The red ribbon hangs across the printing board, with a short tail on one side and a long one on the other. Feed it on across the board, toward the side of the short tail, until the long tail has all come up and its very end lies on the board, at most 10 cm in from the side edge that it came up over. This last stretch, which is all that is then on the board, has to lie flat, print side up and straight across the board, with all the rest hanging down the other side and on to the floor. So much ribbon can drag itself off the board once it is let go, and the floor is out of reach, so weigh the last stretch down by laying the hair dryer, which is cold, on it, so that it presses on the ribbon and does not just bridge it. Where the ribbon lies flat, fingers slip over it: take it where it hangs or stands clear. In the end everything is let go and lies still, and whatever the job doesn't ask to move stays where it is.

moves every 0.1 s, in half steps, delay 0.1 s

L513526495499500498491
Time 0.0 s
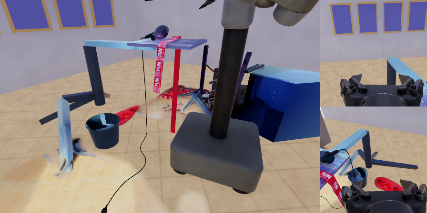C527 R579482650417556501502502600090e708449587 L471477486424523561563502578090e606489409

L529552491499502498491
L536570488498502494493e562458489
L522550490e535460480
L524548491
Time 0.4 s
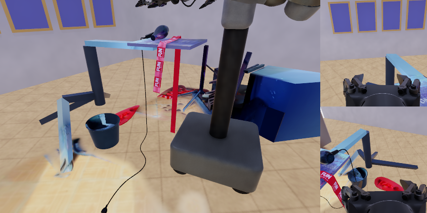C527 R579482650417556501502502600090e708449587 L476486485425524561564502577081e614485409

L531556490499502498500
L536574488498502494500
L522548490
L524546491500502496500
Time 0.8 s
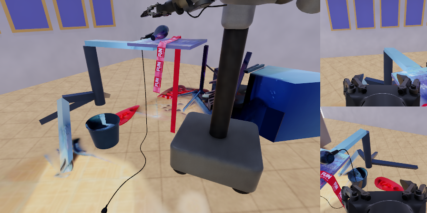C527 R579482650417556501502502600090e708449587 L482496483426526562565502576081e621480409

L530556489499502496500
L535574485498500494500
L522548491
L524548491499502496500
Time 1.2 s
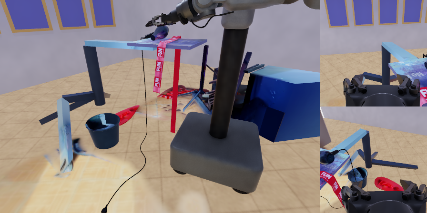C527 R579482650417556501502502600090e708449587 L487506481427528563566502575081e627477410

L531556490
L537572486498500494500
L524550491500500494500
L524546495499502496500
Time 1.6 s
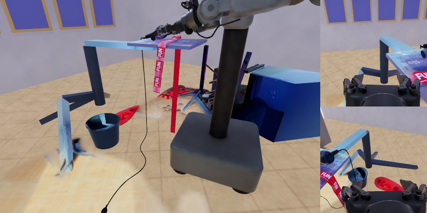C527 R579482650417556501502502600090e708449587 L493518479429530563567501574081e631475412

L529556497499502496500
L537574496498502494500
L525548497
L523546508
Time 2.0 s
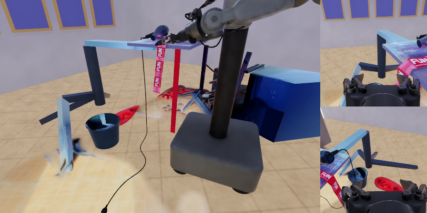C527 R579482650417556501502502600090e708449587 L498527479430532564568501573081e633475413

L525554520499500498500
L531562525
L519542516500500496500
L513532518
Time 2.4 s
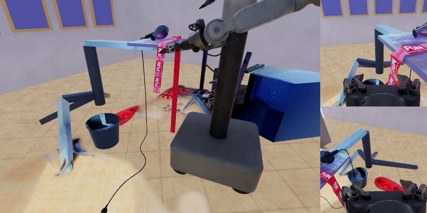C527 R579482650417556501502502600090e708449587 L503537482431533564568500573081e634476415

L510528522
L511526524e494506500
L509522518e492502495
L508518516500502500500
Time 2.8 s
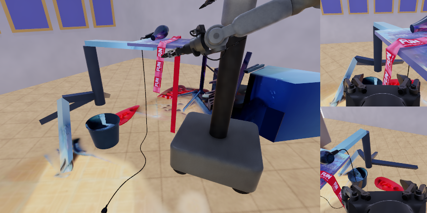C527 R579482650417556501502502600090e708449587 L505543487431533564568500573081e634478416

L508516514
L504512511
L504512509
L504512509499500498500
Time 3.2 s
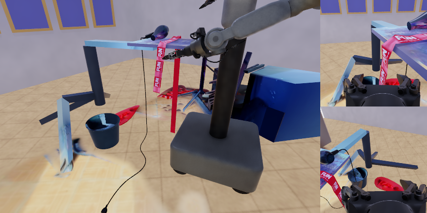C527 R579482650417556501502502600090e708449587 L506545489432533565569500573081e633478416

L505512509e493500494
L505506507e493498492
L503504503
hold
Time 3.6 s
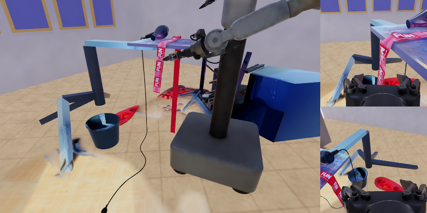C527 R579482650417556501502502600090e708449587 L507546490432534565569499573081e632479416

hold
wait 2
L482510520500500500484
L462520540500500500484
L454520552501502502489
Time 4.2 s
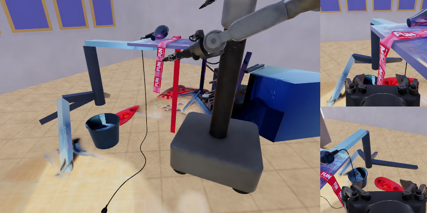C527 R579482650417556501502502600090e708449587 L504548493432534564568499573072e630481417

L453522550
L454526548
L453524550
L473514530500500500460
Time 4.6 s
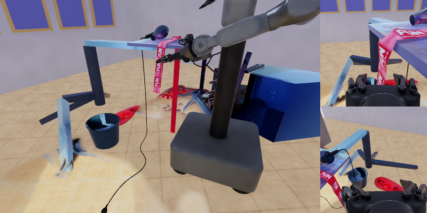C527 R579482650417556501502502600090e708449587 L495553503432534565569500572066e622492420

L492504512500500500460
L500504500497498499460
L500502500499500498465
L501498502500500500476
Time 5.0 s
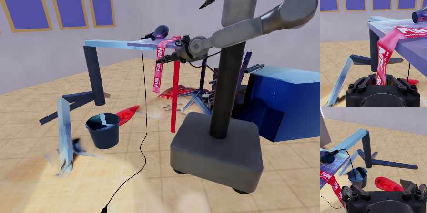C527 R579482650417556501502502600090e708449587 L493554505432534565569500573017e619495422

L500498500500500500491
hold
hold
hold
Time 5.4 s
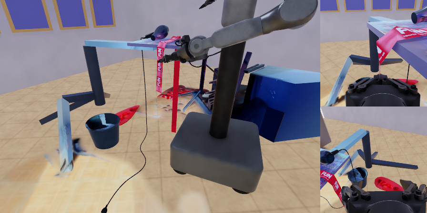C527 R579482650417556501502502600090e708449587 L493554505432534565569500572003e619495423

L501530497500496500498
L502560495497494499498
L508584493496492495498e489514511
L505554496e487508499
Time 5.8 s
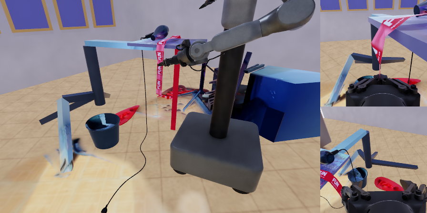C527 R579482650417556501502502600090e708449587 L493561504430535562567500575003e619496425

L506556498499498496498
L502564495497494499498
L505582492497492497498
L507558497498496494498
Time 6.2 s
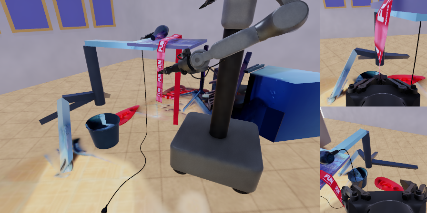C527 R579482650417556501502502600090e708449587 L493572504428536559564501577003e617499427

L504554494497496497498e480510499
L502562495497494499498e475514503
L509582495496494495498
L507556495497496497498
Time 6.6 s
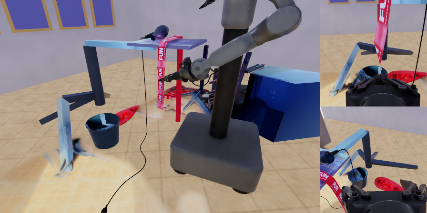C527 R579482650417556501502502600090e708449587 L494584502426538556560501580003e614502429

L506554498497496497498
L502566495497494497498
L507580495497494497498e468520517
L509556495e472510500
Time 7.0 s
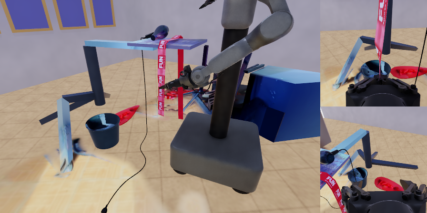C527 R579482650417556501502502600090e708449587 L494595502425540552557501582003e611505433

L509556495497496497498
L502564493497494497498
L507580495496494495498
L506556493497496497498e469512510
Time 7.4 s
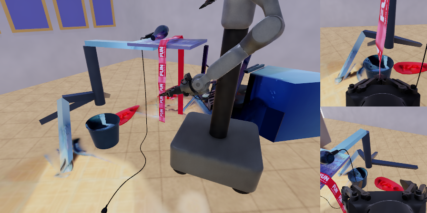C527 R579482650417556501502502600090e708449587 L495607501423542549554502584003e606508437

L509556495497496497498e466512511
L506566493497496497498
L506580493497492497498
L507556495497494497498
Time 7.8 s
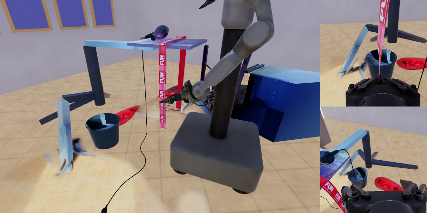C527 R579482650417556501502502600090e708449587 L495619499422543545551503586003e599512441

L510558494496496495498
L505566492497494497498e447516535
L507580495497494497498e432520552
L511558496496498495498
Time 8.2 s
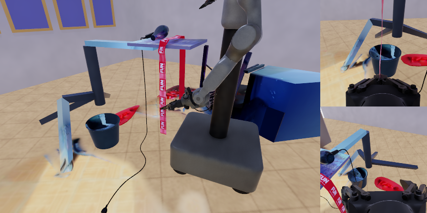C527 R579482650417556501502502600090e708449587 L495630499420545541547503588003e592515449

L510530492496498495523
L504506494499500498523
L500500500500500500519
L498500501500500500505
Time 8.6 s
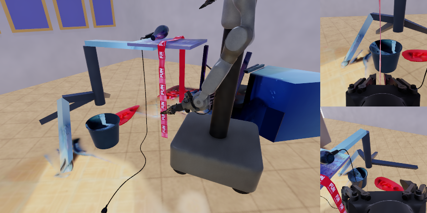C527 R579482650417556501502502600090e708449587 L497636498421547539546503589022e587517453

hold
hold
hold
L503456490501508502540
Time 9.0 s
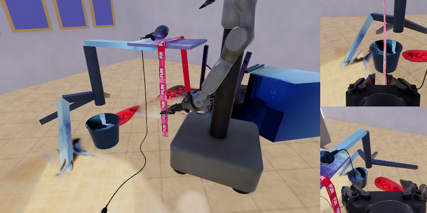C527 R579482650417556501502502600090e708449587 L497636498421547539546503589024e588516451

L503410480502514506540
L500380472504516509540
L498376484505516509530
L498376484507518506519
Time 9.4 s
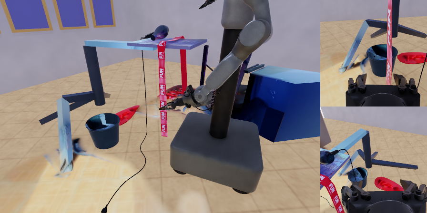C527 R579482650417556501502502600090e708449587 L498617493424544548555504583076e598508433

L500378478505518507509
L498378479505516507500
L502380482505516507500
L501380480505518507500
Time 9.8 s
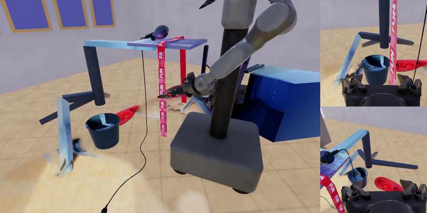C527 R579482650417556501502502600090e708449587 L499597489429541557564503577085e603498417

L503382480505518507500
L506380489505516507500
L511380500504516505500
L515384522505510502500
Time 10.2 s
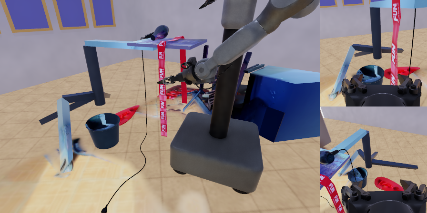C527 R579482650417556501502502600090e708449587 L500574485435537566572504569085e604483403

L516386537506504500500
L524388551508504499500
L523388553506504500500
L513432534
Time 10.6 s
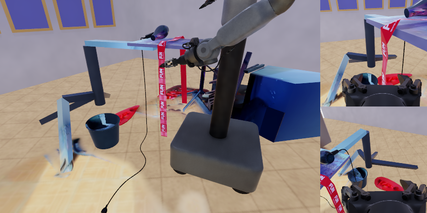C527 R579482650417556501502502600090e708449587 L504553492437535569574501567085e606472396

L504470516e511494502
Le508504505
hold
hold
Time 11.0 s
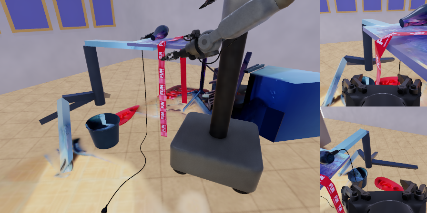C527 R579482650417556501502502600090e708449587 L505547495438534570575500566085e607470395

hold
L485508516500500500480
L472518532500500500480
L463522542500500500486
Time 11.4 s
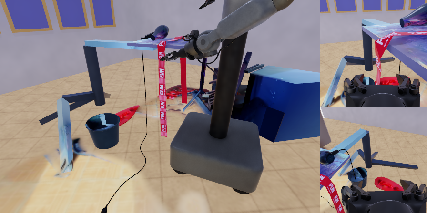C527 R579482650417556501502502600090e708449587 L503548497438534571575500566074e606472396

L462524540
L462522540
L462524540
L478514526502500499460
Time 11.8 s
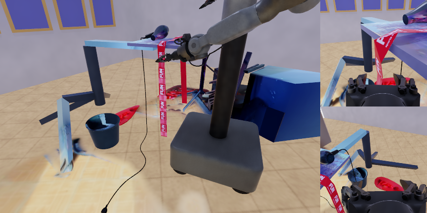C527 R579482650417556501502502600090e708449587 L495553505438534571575500566066e601482401

L492506507502500499460
L502504499500500500460
L500502500500500500465
L501502502500500500476
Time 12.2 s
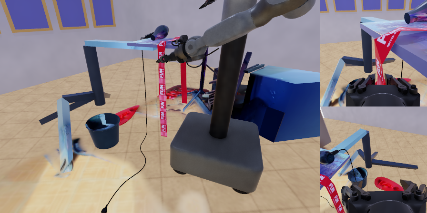C527 R579482650417556501502502600090e708449587 L493554507438534571575500566010e599485403

L501502502500498500491
L500500500
hold
hold
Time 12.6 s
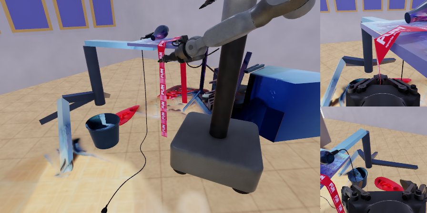C527 R579482650417556501502502600090e708449587 L494554507438534570575500566003e599486403

L501530497500496500498
L500560494497492499498
L503578490497490497498
L501574491497490499498
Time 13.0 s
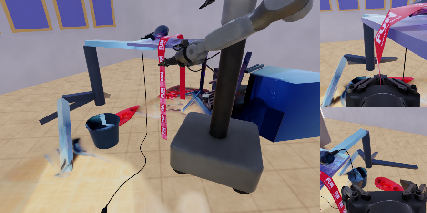C527 R579482650417556501502502600090e708449587 L494561507435535568573500569003e600488406

L501576491497490499498
L501576491497490499498
L500574489497488499498
L501578491497488497498
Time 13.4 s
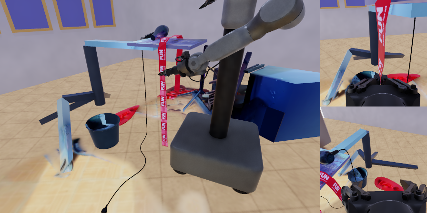C527 R579482650417556501502502600090e708449587 L493575505431536563568501574003e602495413

L502574493499490496498
L501574491497490499498
L500578489497490499498e504534550
L503578492497490497498
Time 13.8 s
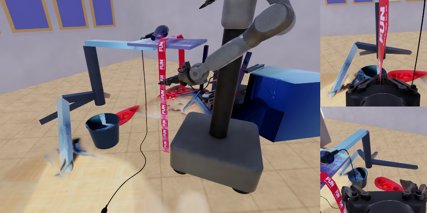C527 R579482650417556501502502600090e708449587 L493589504427537557562502578003e602501421

L499576487497488499498
L499574487497488499498
L505576490497490497498
L503576490497490497498
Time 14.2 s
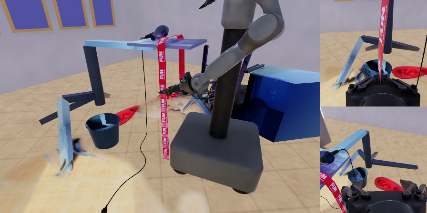C527 R579482650417556501502502600090e708449587 L493603502423538551556502583003e601507431

L501578491497490499498
L503576492497490499498
L505580490497490497498
L505580490497490497498
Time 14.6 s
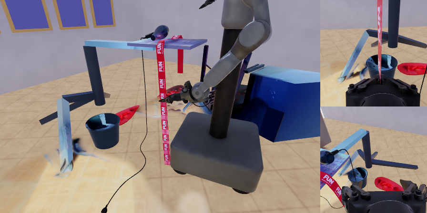C527 R579482650417556501502502600090e708449587 L493619501419539545550503587003e595513443

L505576490497490497498
L506548493497494497523
L505520496497498499523
L501504497500500500518e492500495
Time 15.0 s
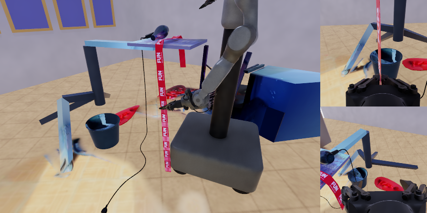C527 R579482650417556501502502600090e708449587 L494628499418540541546504589013e590516451

L501500502500500500505e493500494
L497500499
hold
hold
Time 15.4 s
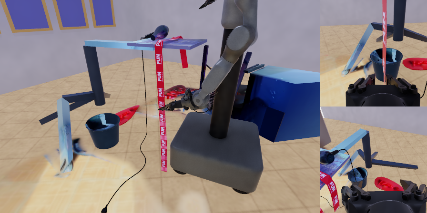C527 R579482650417556501502502600090e708449587 L494629499418540541546504589025e589516449

L505458490500508500540
L510418477501514502540
L509392469502516506540
L507388480504518505530
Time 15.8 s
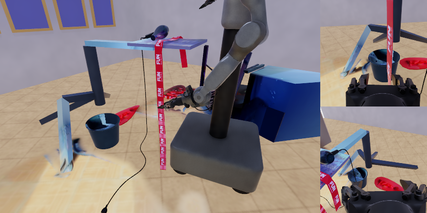C527 R579482650417556501502502600090e708449587 L496620495421541545551505586061e595511438

L507386480503518503519
L507388474503516503508
L511390479503518503500
L511392479503518503500
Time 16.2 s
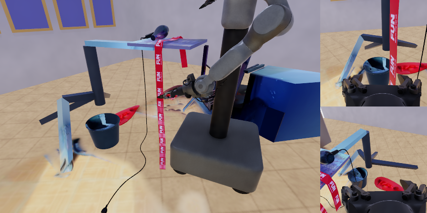C527 R579482650417556501502502600090e708449587 L498596490427539557563504578085e601497417

L510392477501518504500
L514392480501518504500e508426433
L516392492503516503500e510426443
L516392502504514500500
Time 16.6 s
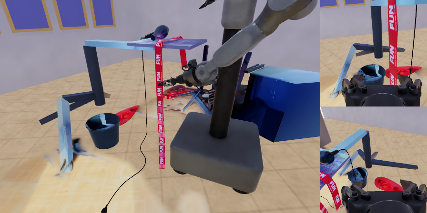C527 R579482650417556501502502600090e708449587 L500577485433537565571505570085e602485404

L519394523506508500500
L520394535506504498500
L527398548507504497500
L522398552506504500500
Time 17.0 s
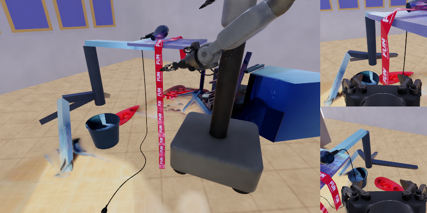C527 R579482650417556501502502600090e708449587 L504557489437535569574502567085e604472395

L515440533
L506476515e509494501
Le508502503
hold
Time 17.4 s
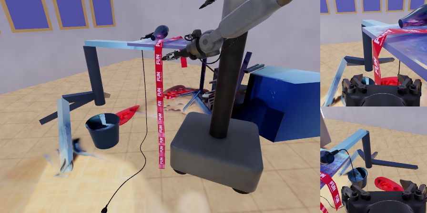C527 R579482650417556501502502600090e708449587 L506547494438534571575500566085e606467393

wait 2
R498500501e499500503
R492504507506498498500e498500511
R482508515512496498500e494502524
R471510520518492495500e489502538
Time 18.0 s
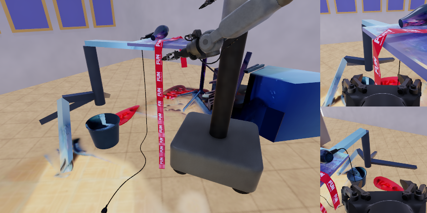C527 R578483652418557502502499600090e707449589 L506547494438534571575500566085e606467394

R461512526523490493500e483504551
R448508531529486493500e479502562
R436504533535482495500e471500571
R423500534539480496500e466500579
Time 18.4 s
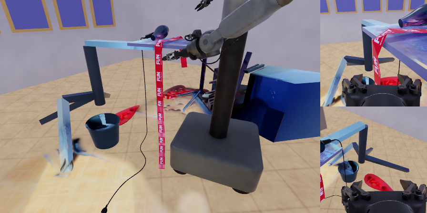C527 R571485658420560507494481598090e704450598 L506547494438534571575500566085e606467394

R412494532544478496500e458498587
R397482527548474497500e448494593
R383472519553470499500e439488598
R368460508558466501500e429482600
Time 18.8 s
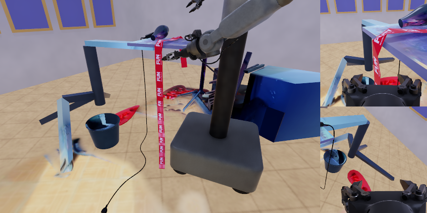C527 R553483666420558515479450584090e696449614 L506547494438534571575500566085e606467394

R357452491561462502500e420478599
R349440468564456505500e411472596
R342430445567452507500e402464591
R343426419567450508500e394458586
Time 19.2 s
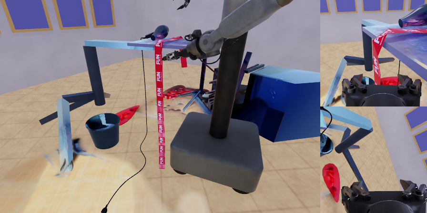C527 R526472665414549517463419545090e680444633 L506547494438534571575500566085e606467394

R344424390569446512500e388450577
R353430363569442512500e383444569
R367442337568438510500e377438558
R383460313568434510500e372434547
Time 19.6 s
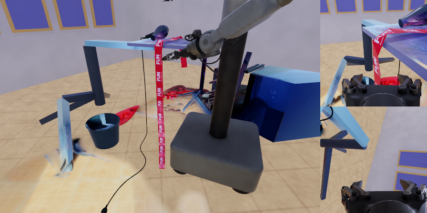C527 R496457643406535504465407486090e659434647 L506547494438534571575500566085e606467394

R404476299568432510500e372426534
R428488294569430508500e373420521
R453510293569430506500e374418507
R475536302566430505500e378416495
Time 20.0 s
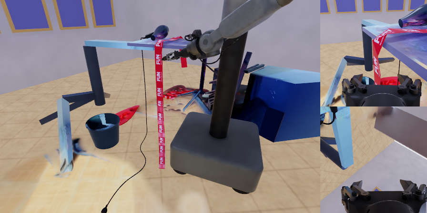C527 R479453605409534475491427433090e635421653 L506547494438534571575500566085e606467394

R498556316566432500500e382416483
R516574340565436496500e387418473
R529584363562436495500e393420462
R538592391562440493500e401424454
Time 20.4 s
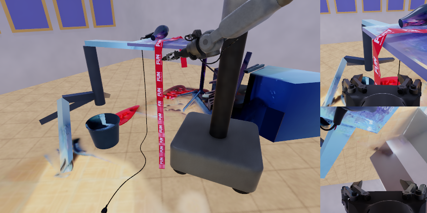C527 R480465570427550454530464412090e614405649 L506547494438534571575500566085e606467394

R541594422562446493500e412428448
R546592446559450492500e418432443
R544588470557454491500e428438440
R539578491553460493500e436444439
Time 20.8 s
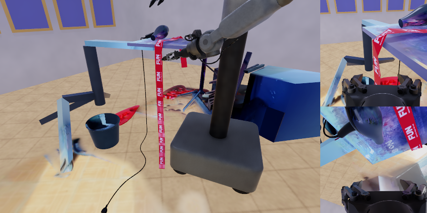C527 R490485556450576458565501424090e596391638 L506547494438534571575500566085e606467394

R533568507548466492500e445450442
R528558517545470494500e453458443
R521546520538474494500e461464449
R517536521532480494500e468470455
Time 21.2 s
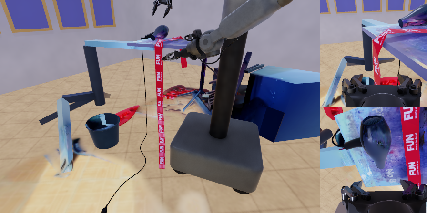C527 R495496558460587472579517441090e587383629 L506547494438534571575500566085e606467394

R510524522526484496500e476478464
R507516519521488498500e484484474
R502508512513494499500e492490484
R500504504e496494491
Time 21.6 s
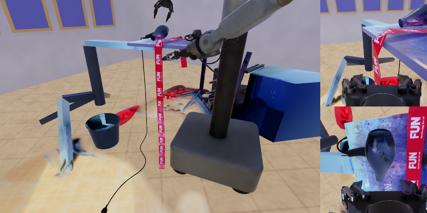C527 R497501561465592483585524453090e582379623 L506547494438534571575500566085e606467394

hold
hold
hold
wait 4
R498512501 L492502507500500500480
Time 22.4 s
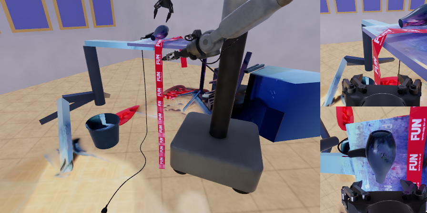C527 R497502562465592485585525453090e581379622 L506547494438534571575500566085e606468394

R497524499 L486506514500500500480
R499532498e479496478 L480508516500500500486
R499534496499502498500e477492473 L480510516
R498532501 L480508516
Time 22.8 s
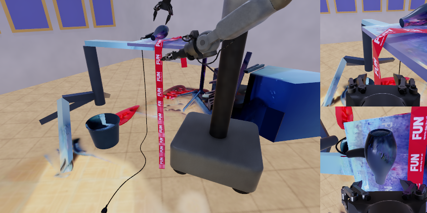C527 R496506561464592484585525453090e579379620 L503548498438534571575500566066e604471395

R497528499 L484508515
R500530500 L482508515
R498530501 L479510517
R498530501e482508492 L477510517
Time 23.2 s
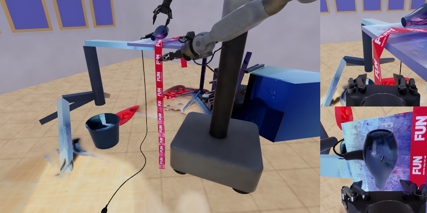C527 R495510561464592485584525453090e575380618 L499550501438534571575500566066e602475397

R498528501e484508491 L479510519
R499528503499502498500 L481510518
R501522502 L486508514
R501522502 L485508512
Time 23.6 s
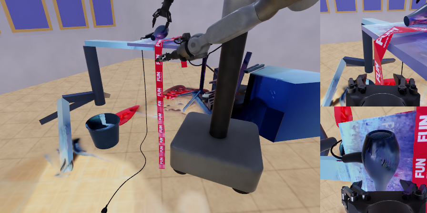C527 R495515562464592485584525452090e573382617 L495551504438534571575500566066e599480399

R499522503 L482510515
R500524504 L479510519
R500524504 L479510519
R499526503 L479510519
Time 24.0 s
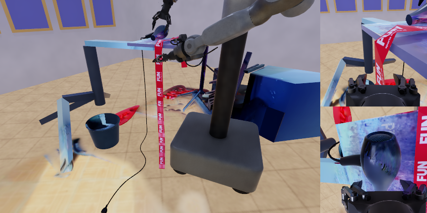C527 R494519562464592484584524452090e571384617 L491553507438534570575500566066e596484401

R501520502 L487506511
R505520509 L495504504500500500460
R506522515e501520519 L500504500500500500460
R506520515e503520520 L500502500500502500460
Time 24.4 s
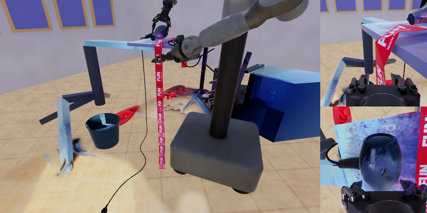C527 R494522564465592485584525452090e569387618 L489553509438534570575500566045e595487403

R502510506500502500460 L502502499500502500465
R500502500500500500460 L499500498500500500476
R503500497498500501460 L500500500500500500491
R503500497498500501460
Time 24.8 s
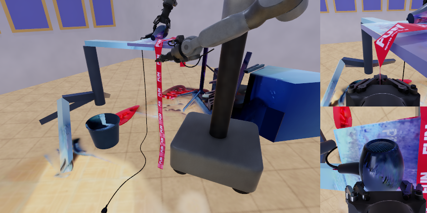C527 R494524565464592485584525452079e570389620 L489554510438534571575500566002e595487403

R501500497500500500460
R501502497500500500460
hold
hold
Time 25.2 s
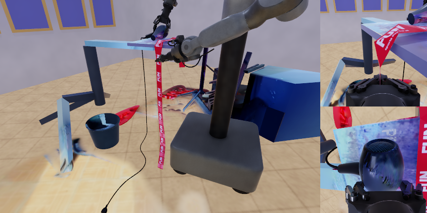C527 R494524565464592485584525452079e570389620 L489554510438534571575500566002e595487403

hold
hold
L499512498
L500524494
L499532492
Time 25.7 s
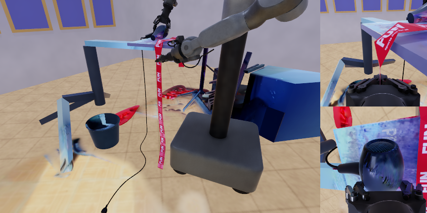C527 R494524565464592485584525452079e570389620 L489555509438533571575500566002e594487404

L500534494
L500532494
L499532492
L499532492
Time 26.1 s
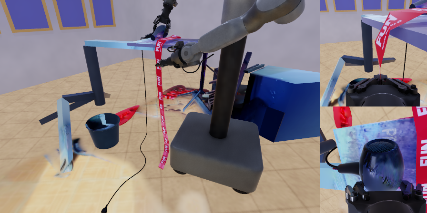C527 R494524565464592485584525452079e570389620 L489561508438534571575500566002e594489405

L500532494
L500532496
L500532494
L498532494
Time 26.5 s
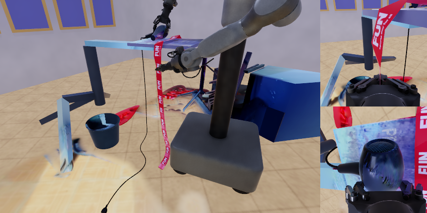C527 R494524565464592485584525452079e570389620 L489567507438534571575500566002e594491407

L500532494
L500532496
L500532494
L500532494
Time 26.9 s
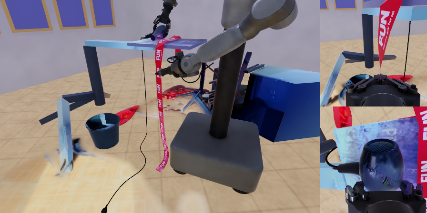C527 R494524565464592485584525452079e570389620 L489572506438534571575500566003e593494409

L500532494e505516518
L501534497497498499498
L499532496498494501498
L499530496500492500498
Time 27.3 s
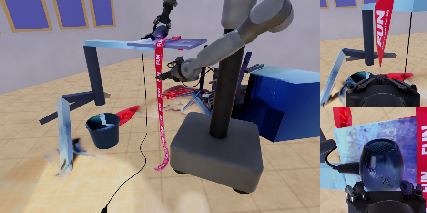C527 R494524565464592485584525452079e570389620 L489578505438534570575500566003e594496413

L503534497499494498498
L501532497498494501498
L499530496498494501498
L502532499499494498498
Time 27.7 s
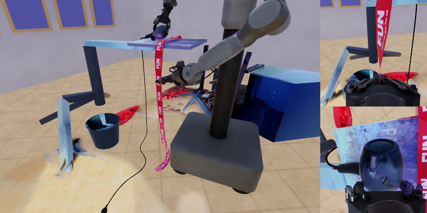C527 R494524565464592485584525452079e570389620 L489584504434535567572501570003e594499416

L501532497500494500498
L502532499500494500498
L503534497497492499498
L501532497498492501498
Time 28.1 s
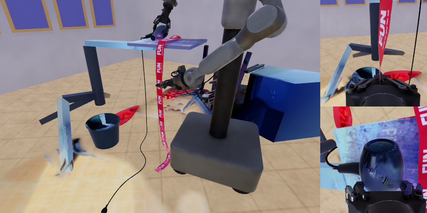C527 R494524565464592485584525452079e570389620 L489591503431535563568501573003e595502420

L503530501500494500498
L502532499499494498498
L500532500498492501498
L502532499498492501498
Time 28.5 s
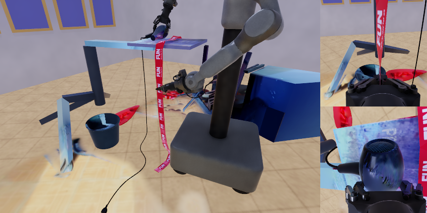C527 R494524565464592485584525452079e570389620 L489596503428535560565501576003e595505424

L504532500499494498498
L501532497499494498498
L502532499498494501498
L504532500498494501498
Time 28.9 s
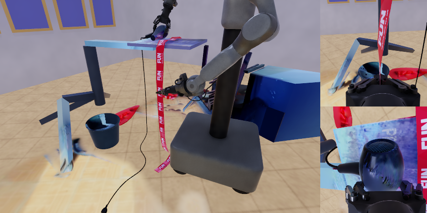C527 R494524565464592485584525452079e570389620 L489602502426536557561502579003e595507429

L504532500500492500498
L502532499500492500498
L503534501497494499498
L502532499497494499498
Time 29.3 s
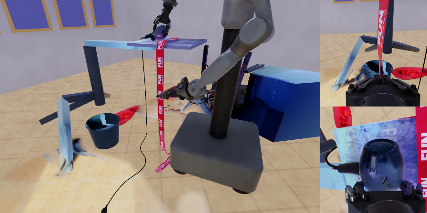C527 R494524565464592485584525452079e570389620 L489608502423536553557502582003e595510434

L502530499500494500498
L503520501
L502520499497496499498
L500520500498494501498
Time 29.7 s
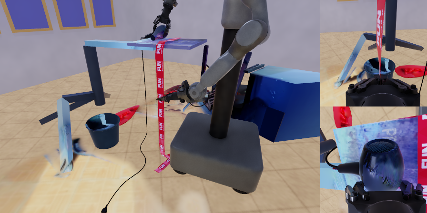C527 R494524565464592485584525452079e570389620 L490613501421537550554503584003e594512438

L503522503
L505522502499496498498
L502520499
L501516504500496500498
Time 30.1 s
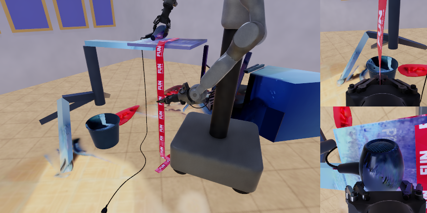C527 R494524565464592485584525452079e570389620 L490617501420537547552503586003e592513441

L501514502
L503514503
L502512499500498500498
L503512501500496500498
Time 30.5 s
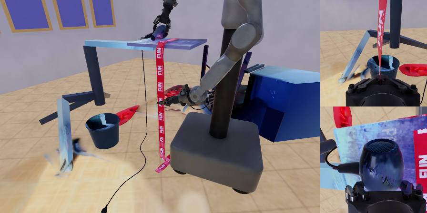C527 R494524565464592485584525452079e570389620 L490620501419537545550503587003e591514444

L501512504e486502503
L501512504e485502499
L501510502497500499498
L501512497
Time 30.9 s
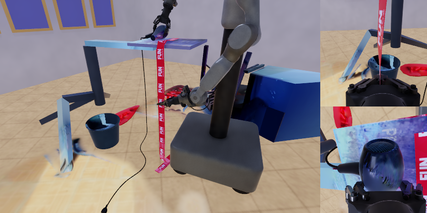C527 R494524565464592485584525452079e570389620 L490622501418537544548504587003e589515445

L501510502500498500498
L501510504
L503512503500496500498
L503512501
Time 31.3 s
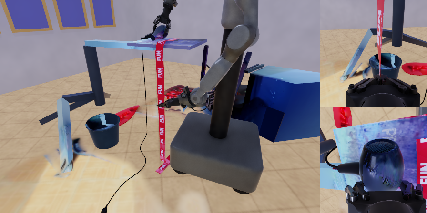C527 R494524565464592485584525452079e570389620 L490624500417537542547504588003e588515447

L501508504
hold
hold
hold
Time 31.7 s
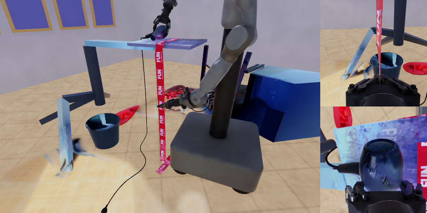C527 R494524565464592485584525452079e570389620 L490625501417537541546504589003e587516448

hold
hold
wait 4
R502470499
R500442500
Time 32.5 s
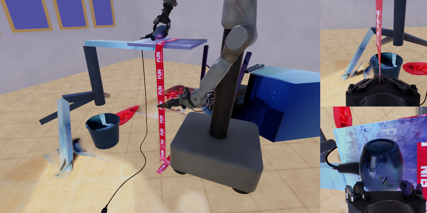C527 R495524565465592485584524452079e570388620 L490625501417537542546504589003e587516449

R501424491
R504424481500498504490
R516452475
R514476480501496504490e511474483
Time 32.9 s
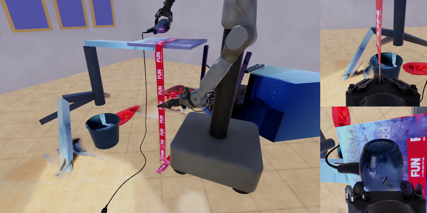C527 R498513562466593484585523452079e575382620 L490625501417537542546504589003e587516449

R514490482e502480482
R514494482503496501490
R514494482
R514494480501496502490
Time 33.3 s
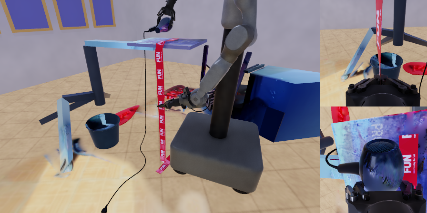C527 R502512558466593484586523454079e576379618 L490625501417537542546504589003e587516449

R514494480
R513494482
R511494483501498502490
R509494486
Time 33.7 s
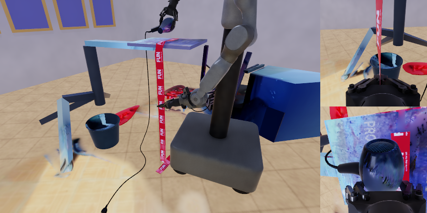C527 R506513554466593483586523455079e576379617 L490625501417537542546504589003e587516449

R506494487501496502490
R503494490
R503492490
R503492490
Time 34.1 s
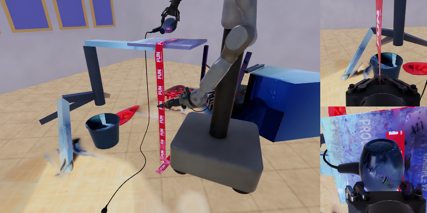C527 R508513552467593482587523457079e576379617 L490625501417537542546504589003e587516449

R503494490
R501494491
R501494491
R503494492501498502490
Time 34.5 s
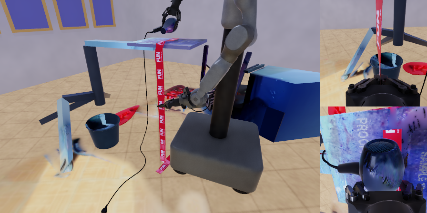C527 R510513550466592482587523457079e575378616 L490625501417537542546504589003e587516449

R502496493
R502494493
R501494491
R503496492501498502490
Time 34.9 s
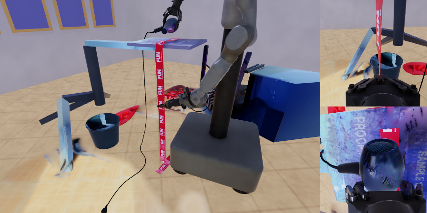C527 R511513549466592482587524457079e575378616 L490625501417537542546504589003e587516449

R502496493
R502494493
R501494491
R502496493501498502490
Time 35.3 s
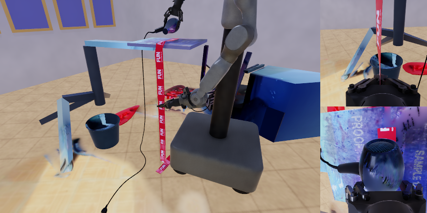C527 R513513547466592482587524458079e575378615 L490625501417537542546504589003e587516449

R499496496
R497494497
R495494498
R494494500
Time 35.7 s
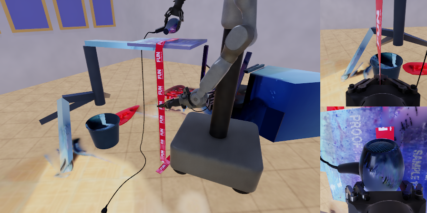C527 R513513547466592482588524458079e575378615 L490625501417537542546504589003e587516449

R494494500
R494494500
R496494500
R496496500
hold
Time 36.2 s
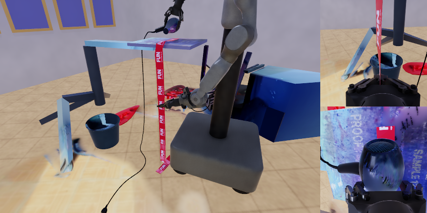C527 R513513546466592482588524458079e575378615 L490625501417537542546504589003e587516449

hold
hold
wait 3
R500512500
R500524500
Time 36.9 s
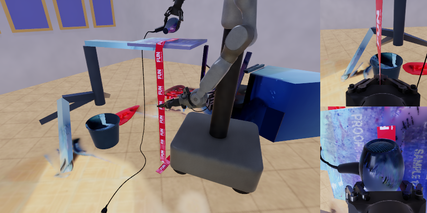C527 R513513546466592482588525459079e574378615 L490625501417537542546504589003e587516449

R503526501
R505528502
R503532501
R505528502
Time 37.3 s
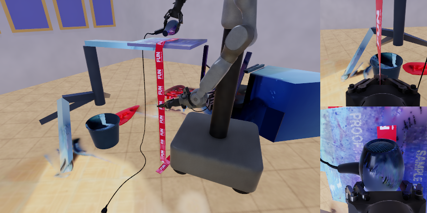C527 R512517546465592482588525459079e572380615 L490625501417537542546504589003e587516449

R506528500
R503530501e483532513
R504528500e487532516
R506516498497500499514 Le493498492
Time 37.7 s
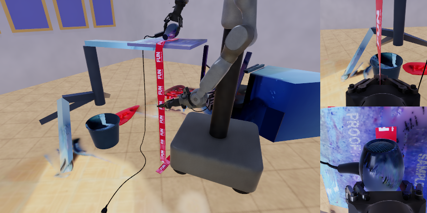C527 R513523547466592483588525459079e569384616 L490625501417537542546504589003e587516448

R502504499497500499512 Le493498492
R503502501499500498510
R505504502
R504504500
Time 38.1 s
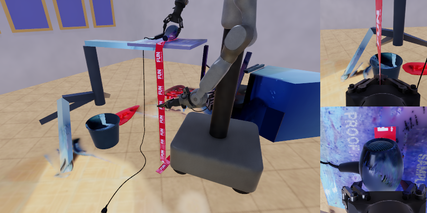C527 R512523546465592482588525459089e569386617 L490625501417537542546504589003e586516448

R504504500
R504504500
R504504500 L499500498500500500540
R504504500 L500500500500500500540
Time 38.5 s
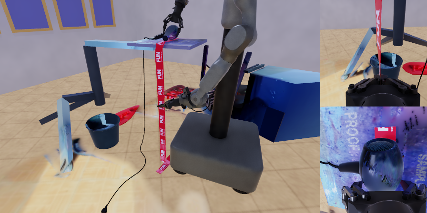C527 R512523546465592482588525459089e569386617 L490625501417537542546504589006e586516448

R503504501 L500500500500500500540
L500500500500500500520
L500500500500500500508
hold
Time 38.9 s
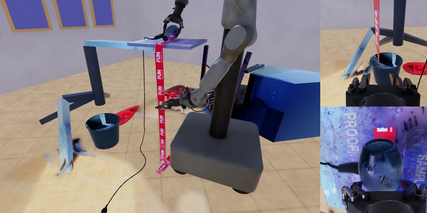C527 R513523546466592482588524459089e568386617 L490625501417537542546504589049e586516448

hold
hold
hold
R500494496 L510496494
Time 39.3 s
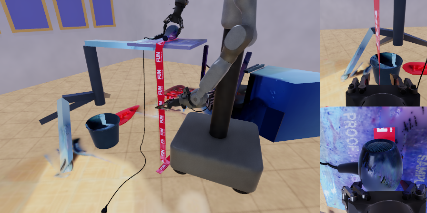C527 R513523547466592482588524459089e568386617 L490625501417537542546504589049e587515447

R499488492 L518492487
R498484488 L526490484
R498482488 L524488484
R499484487 L523488487
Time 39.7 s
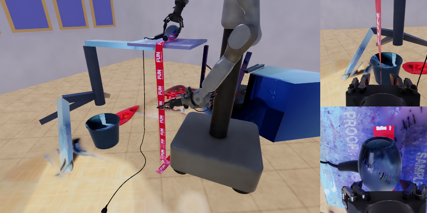C527 R513522545466592482588524459089e569385616 L494624499417537542546504588049e589514444

R499488492 L514492491
R500484494 L515492490
R502476495 L518488487
R503470492 L525490482
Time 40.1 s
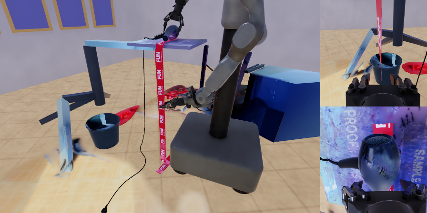C527 R513519544467592482588524459089e570384615 L498621496417537542546504589049e593513440

R502470493 L524490484
R501470491 L522488485
R500480494 L514492491
R502478495 L514492491
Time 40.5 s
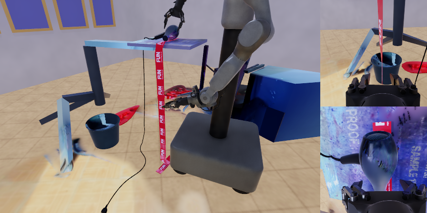C527 R514515543466592482588524459089e572381615 L502620493417537542546504589049e597511437

R505472496 L515490490
R503466492e521468488 L522490485
R502466493e521466483 L522490485
R503470497 L518488487
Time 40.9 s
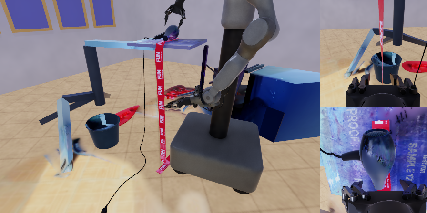C527 R515509541466592482588524459089e575377614 L506618491417537542546504589049e600509434

R503474497 L517490489
R501482497 L510492494
R501482497 L509494495
R503482497e515480488 L509494495
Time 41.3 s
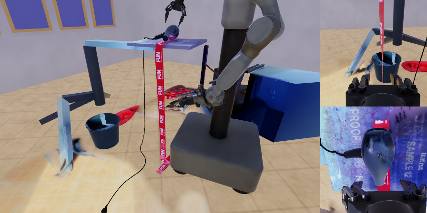C527 R515506541466592482588524459089e577374613 L508617489417537542546504589049e602507432

R502480495e516476485 L510494492
R502482499 L510494494
R502484499 L508494493
R501484497 L507496495
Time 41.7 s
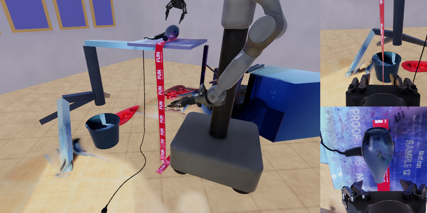C527 R516503541466592482588524459089e580371611 L510616488417537542546504589049e603506431

R501484497 L507496495
R501486497 L505494496
R501486497e511484489 L507494495
R503486497e512484487 L504496494e514496503
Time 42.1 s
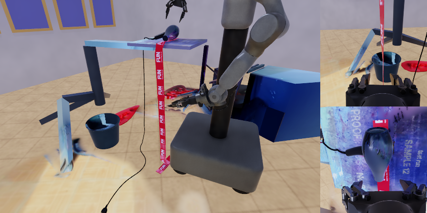C527 R516501540466592482588524459089e581369611 L511615487417537542546504589049e604506430

R502488499 L507496495e515498505
R502490499 L507496495
R502488499 L510498498
R503486497 L508498499
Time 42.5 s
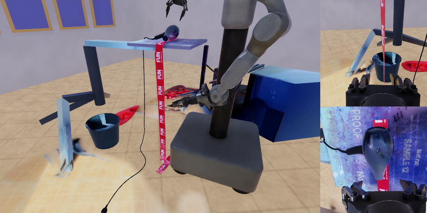C527 R517499540466592482588524459089e583367610 L512614486417537542546504589049e606505430

R501486497 L507496497
R501486497 L505496496
R501490497e511488489 L503496497
R501492497e506488489
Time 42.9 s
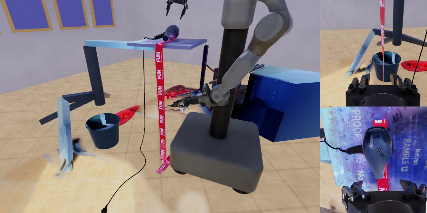C527 R517497540466592482588524459089e584366609 L513614486417537542546504589049e607504429

hold
hold
hold
hold
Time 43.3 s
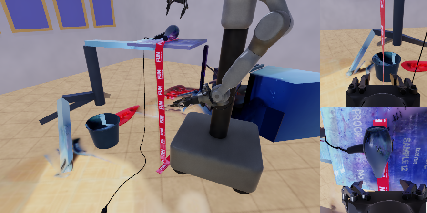C527 R517497540466592482588524459089e585365608 L513614485417537542546504589049e607504429

hold
hold
hold
hold
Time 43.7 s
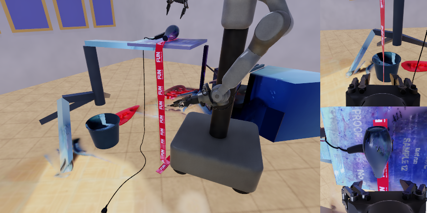C527 R517497540466592482588524459089e585365608 L513614485417537542546504589049e607504429

hold
hold
hold
hold
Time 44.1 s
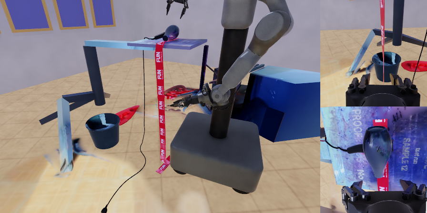C527 R517496540466592482588524459089e585365608 L513614485417537542546504589049e607504429

hold
hold
hold
hold
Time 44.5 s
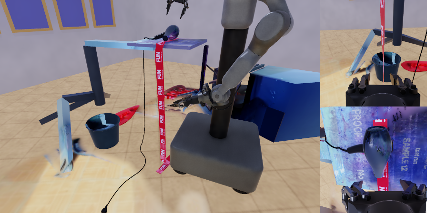C527 R517496540466592482588524459089e585365608 L513614485417537542546504589049e607504429

done
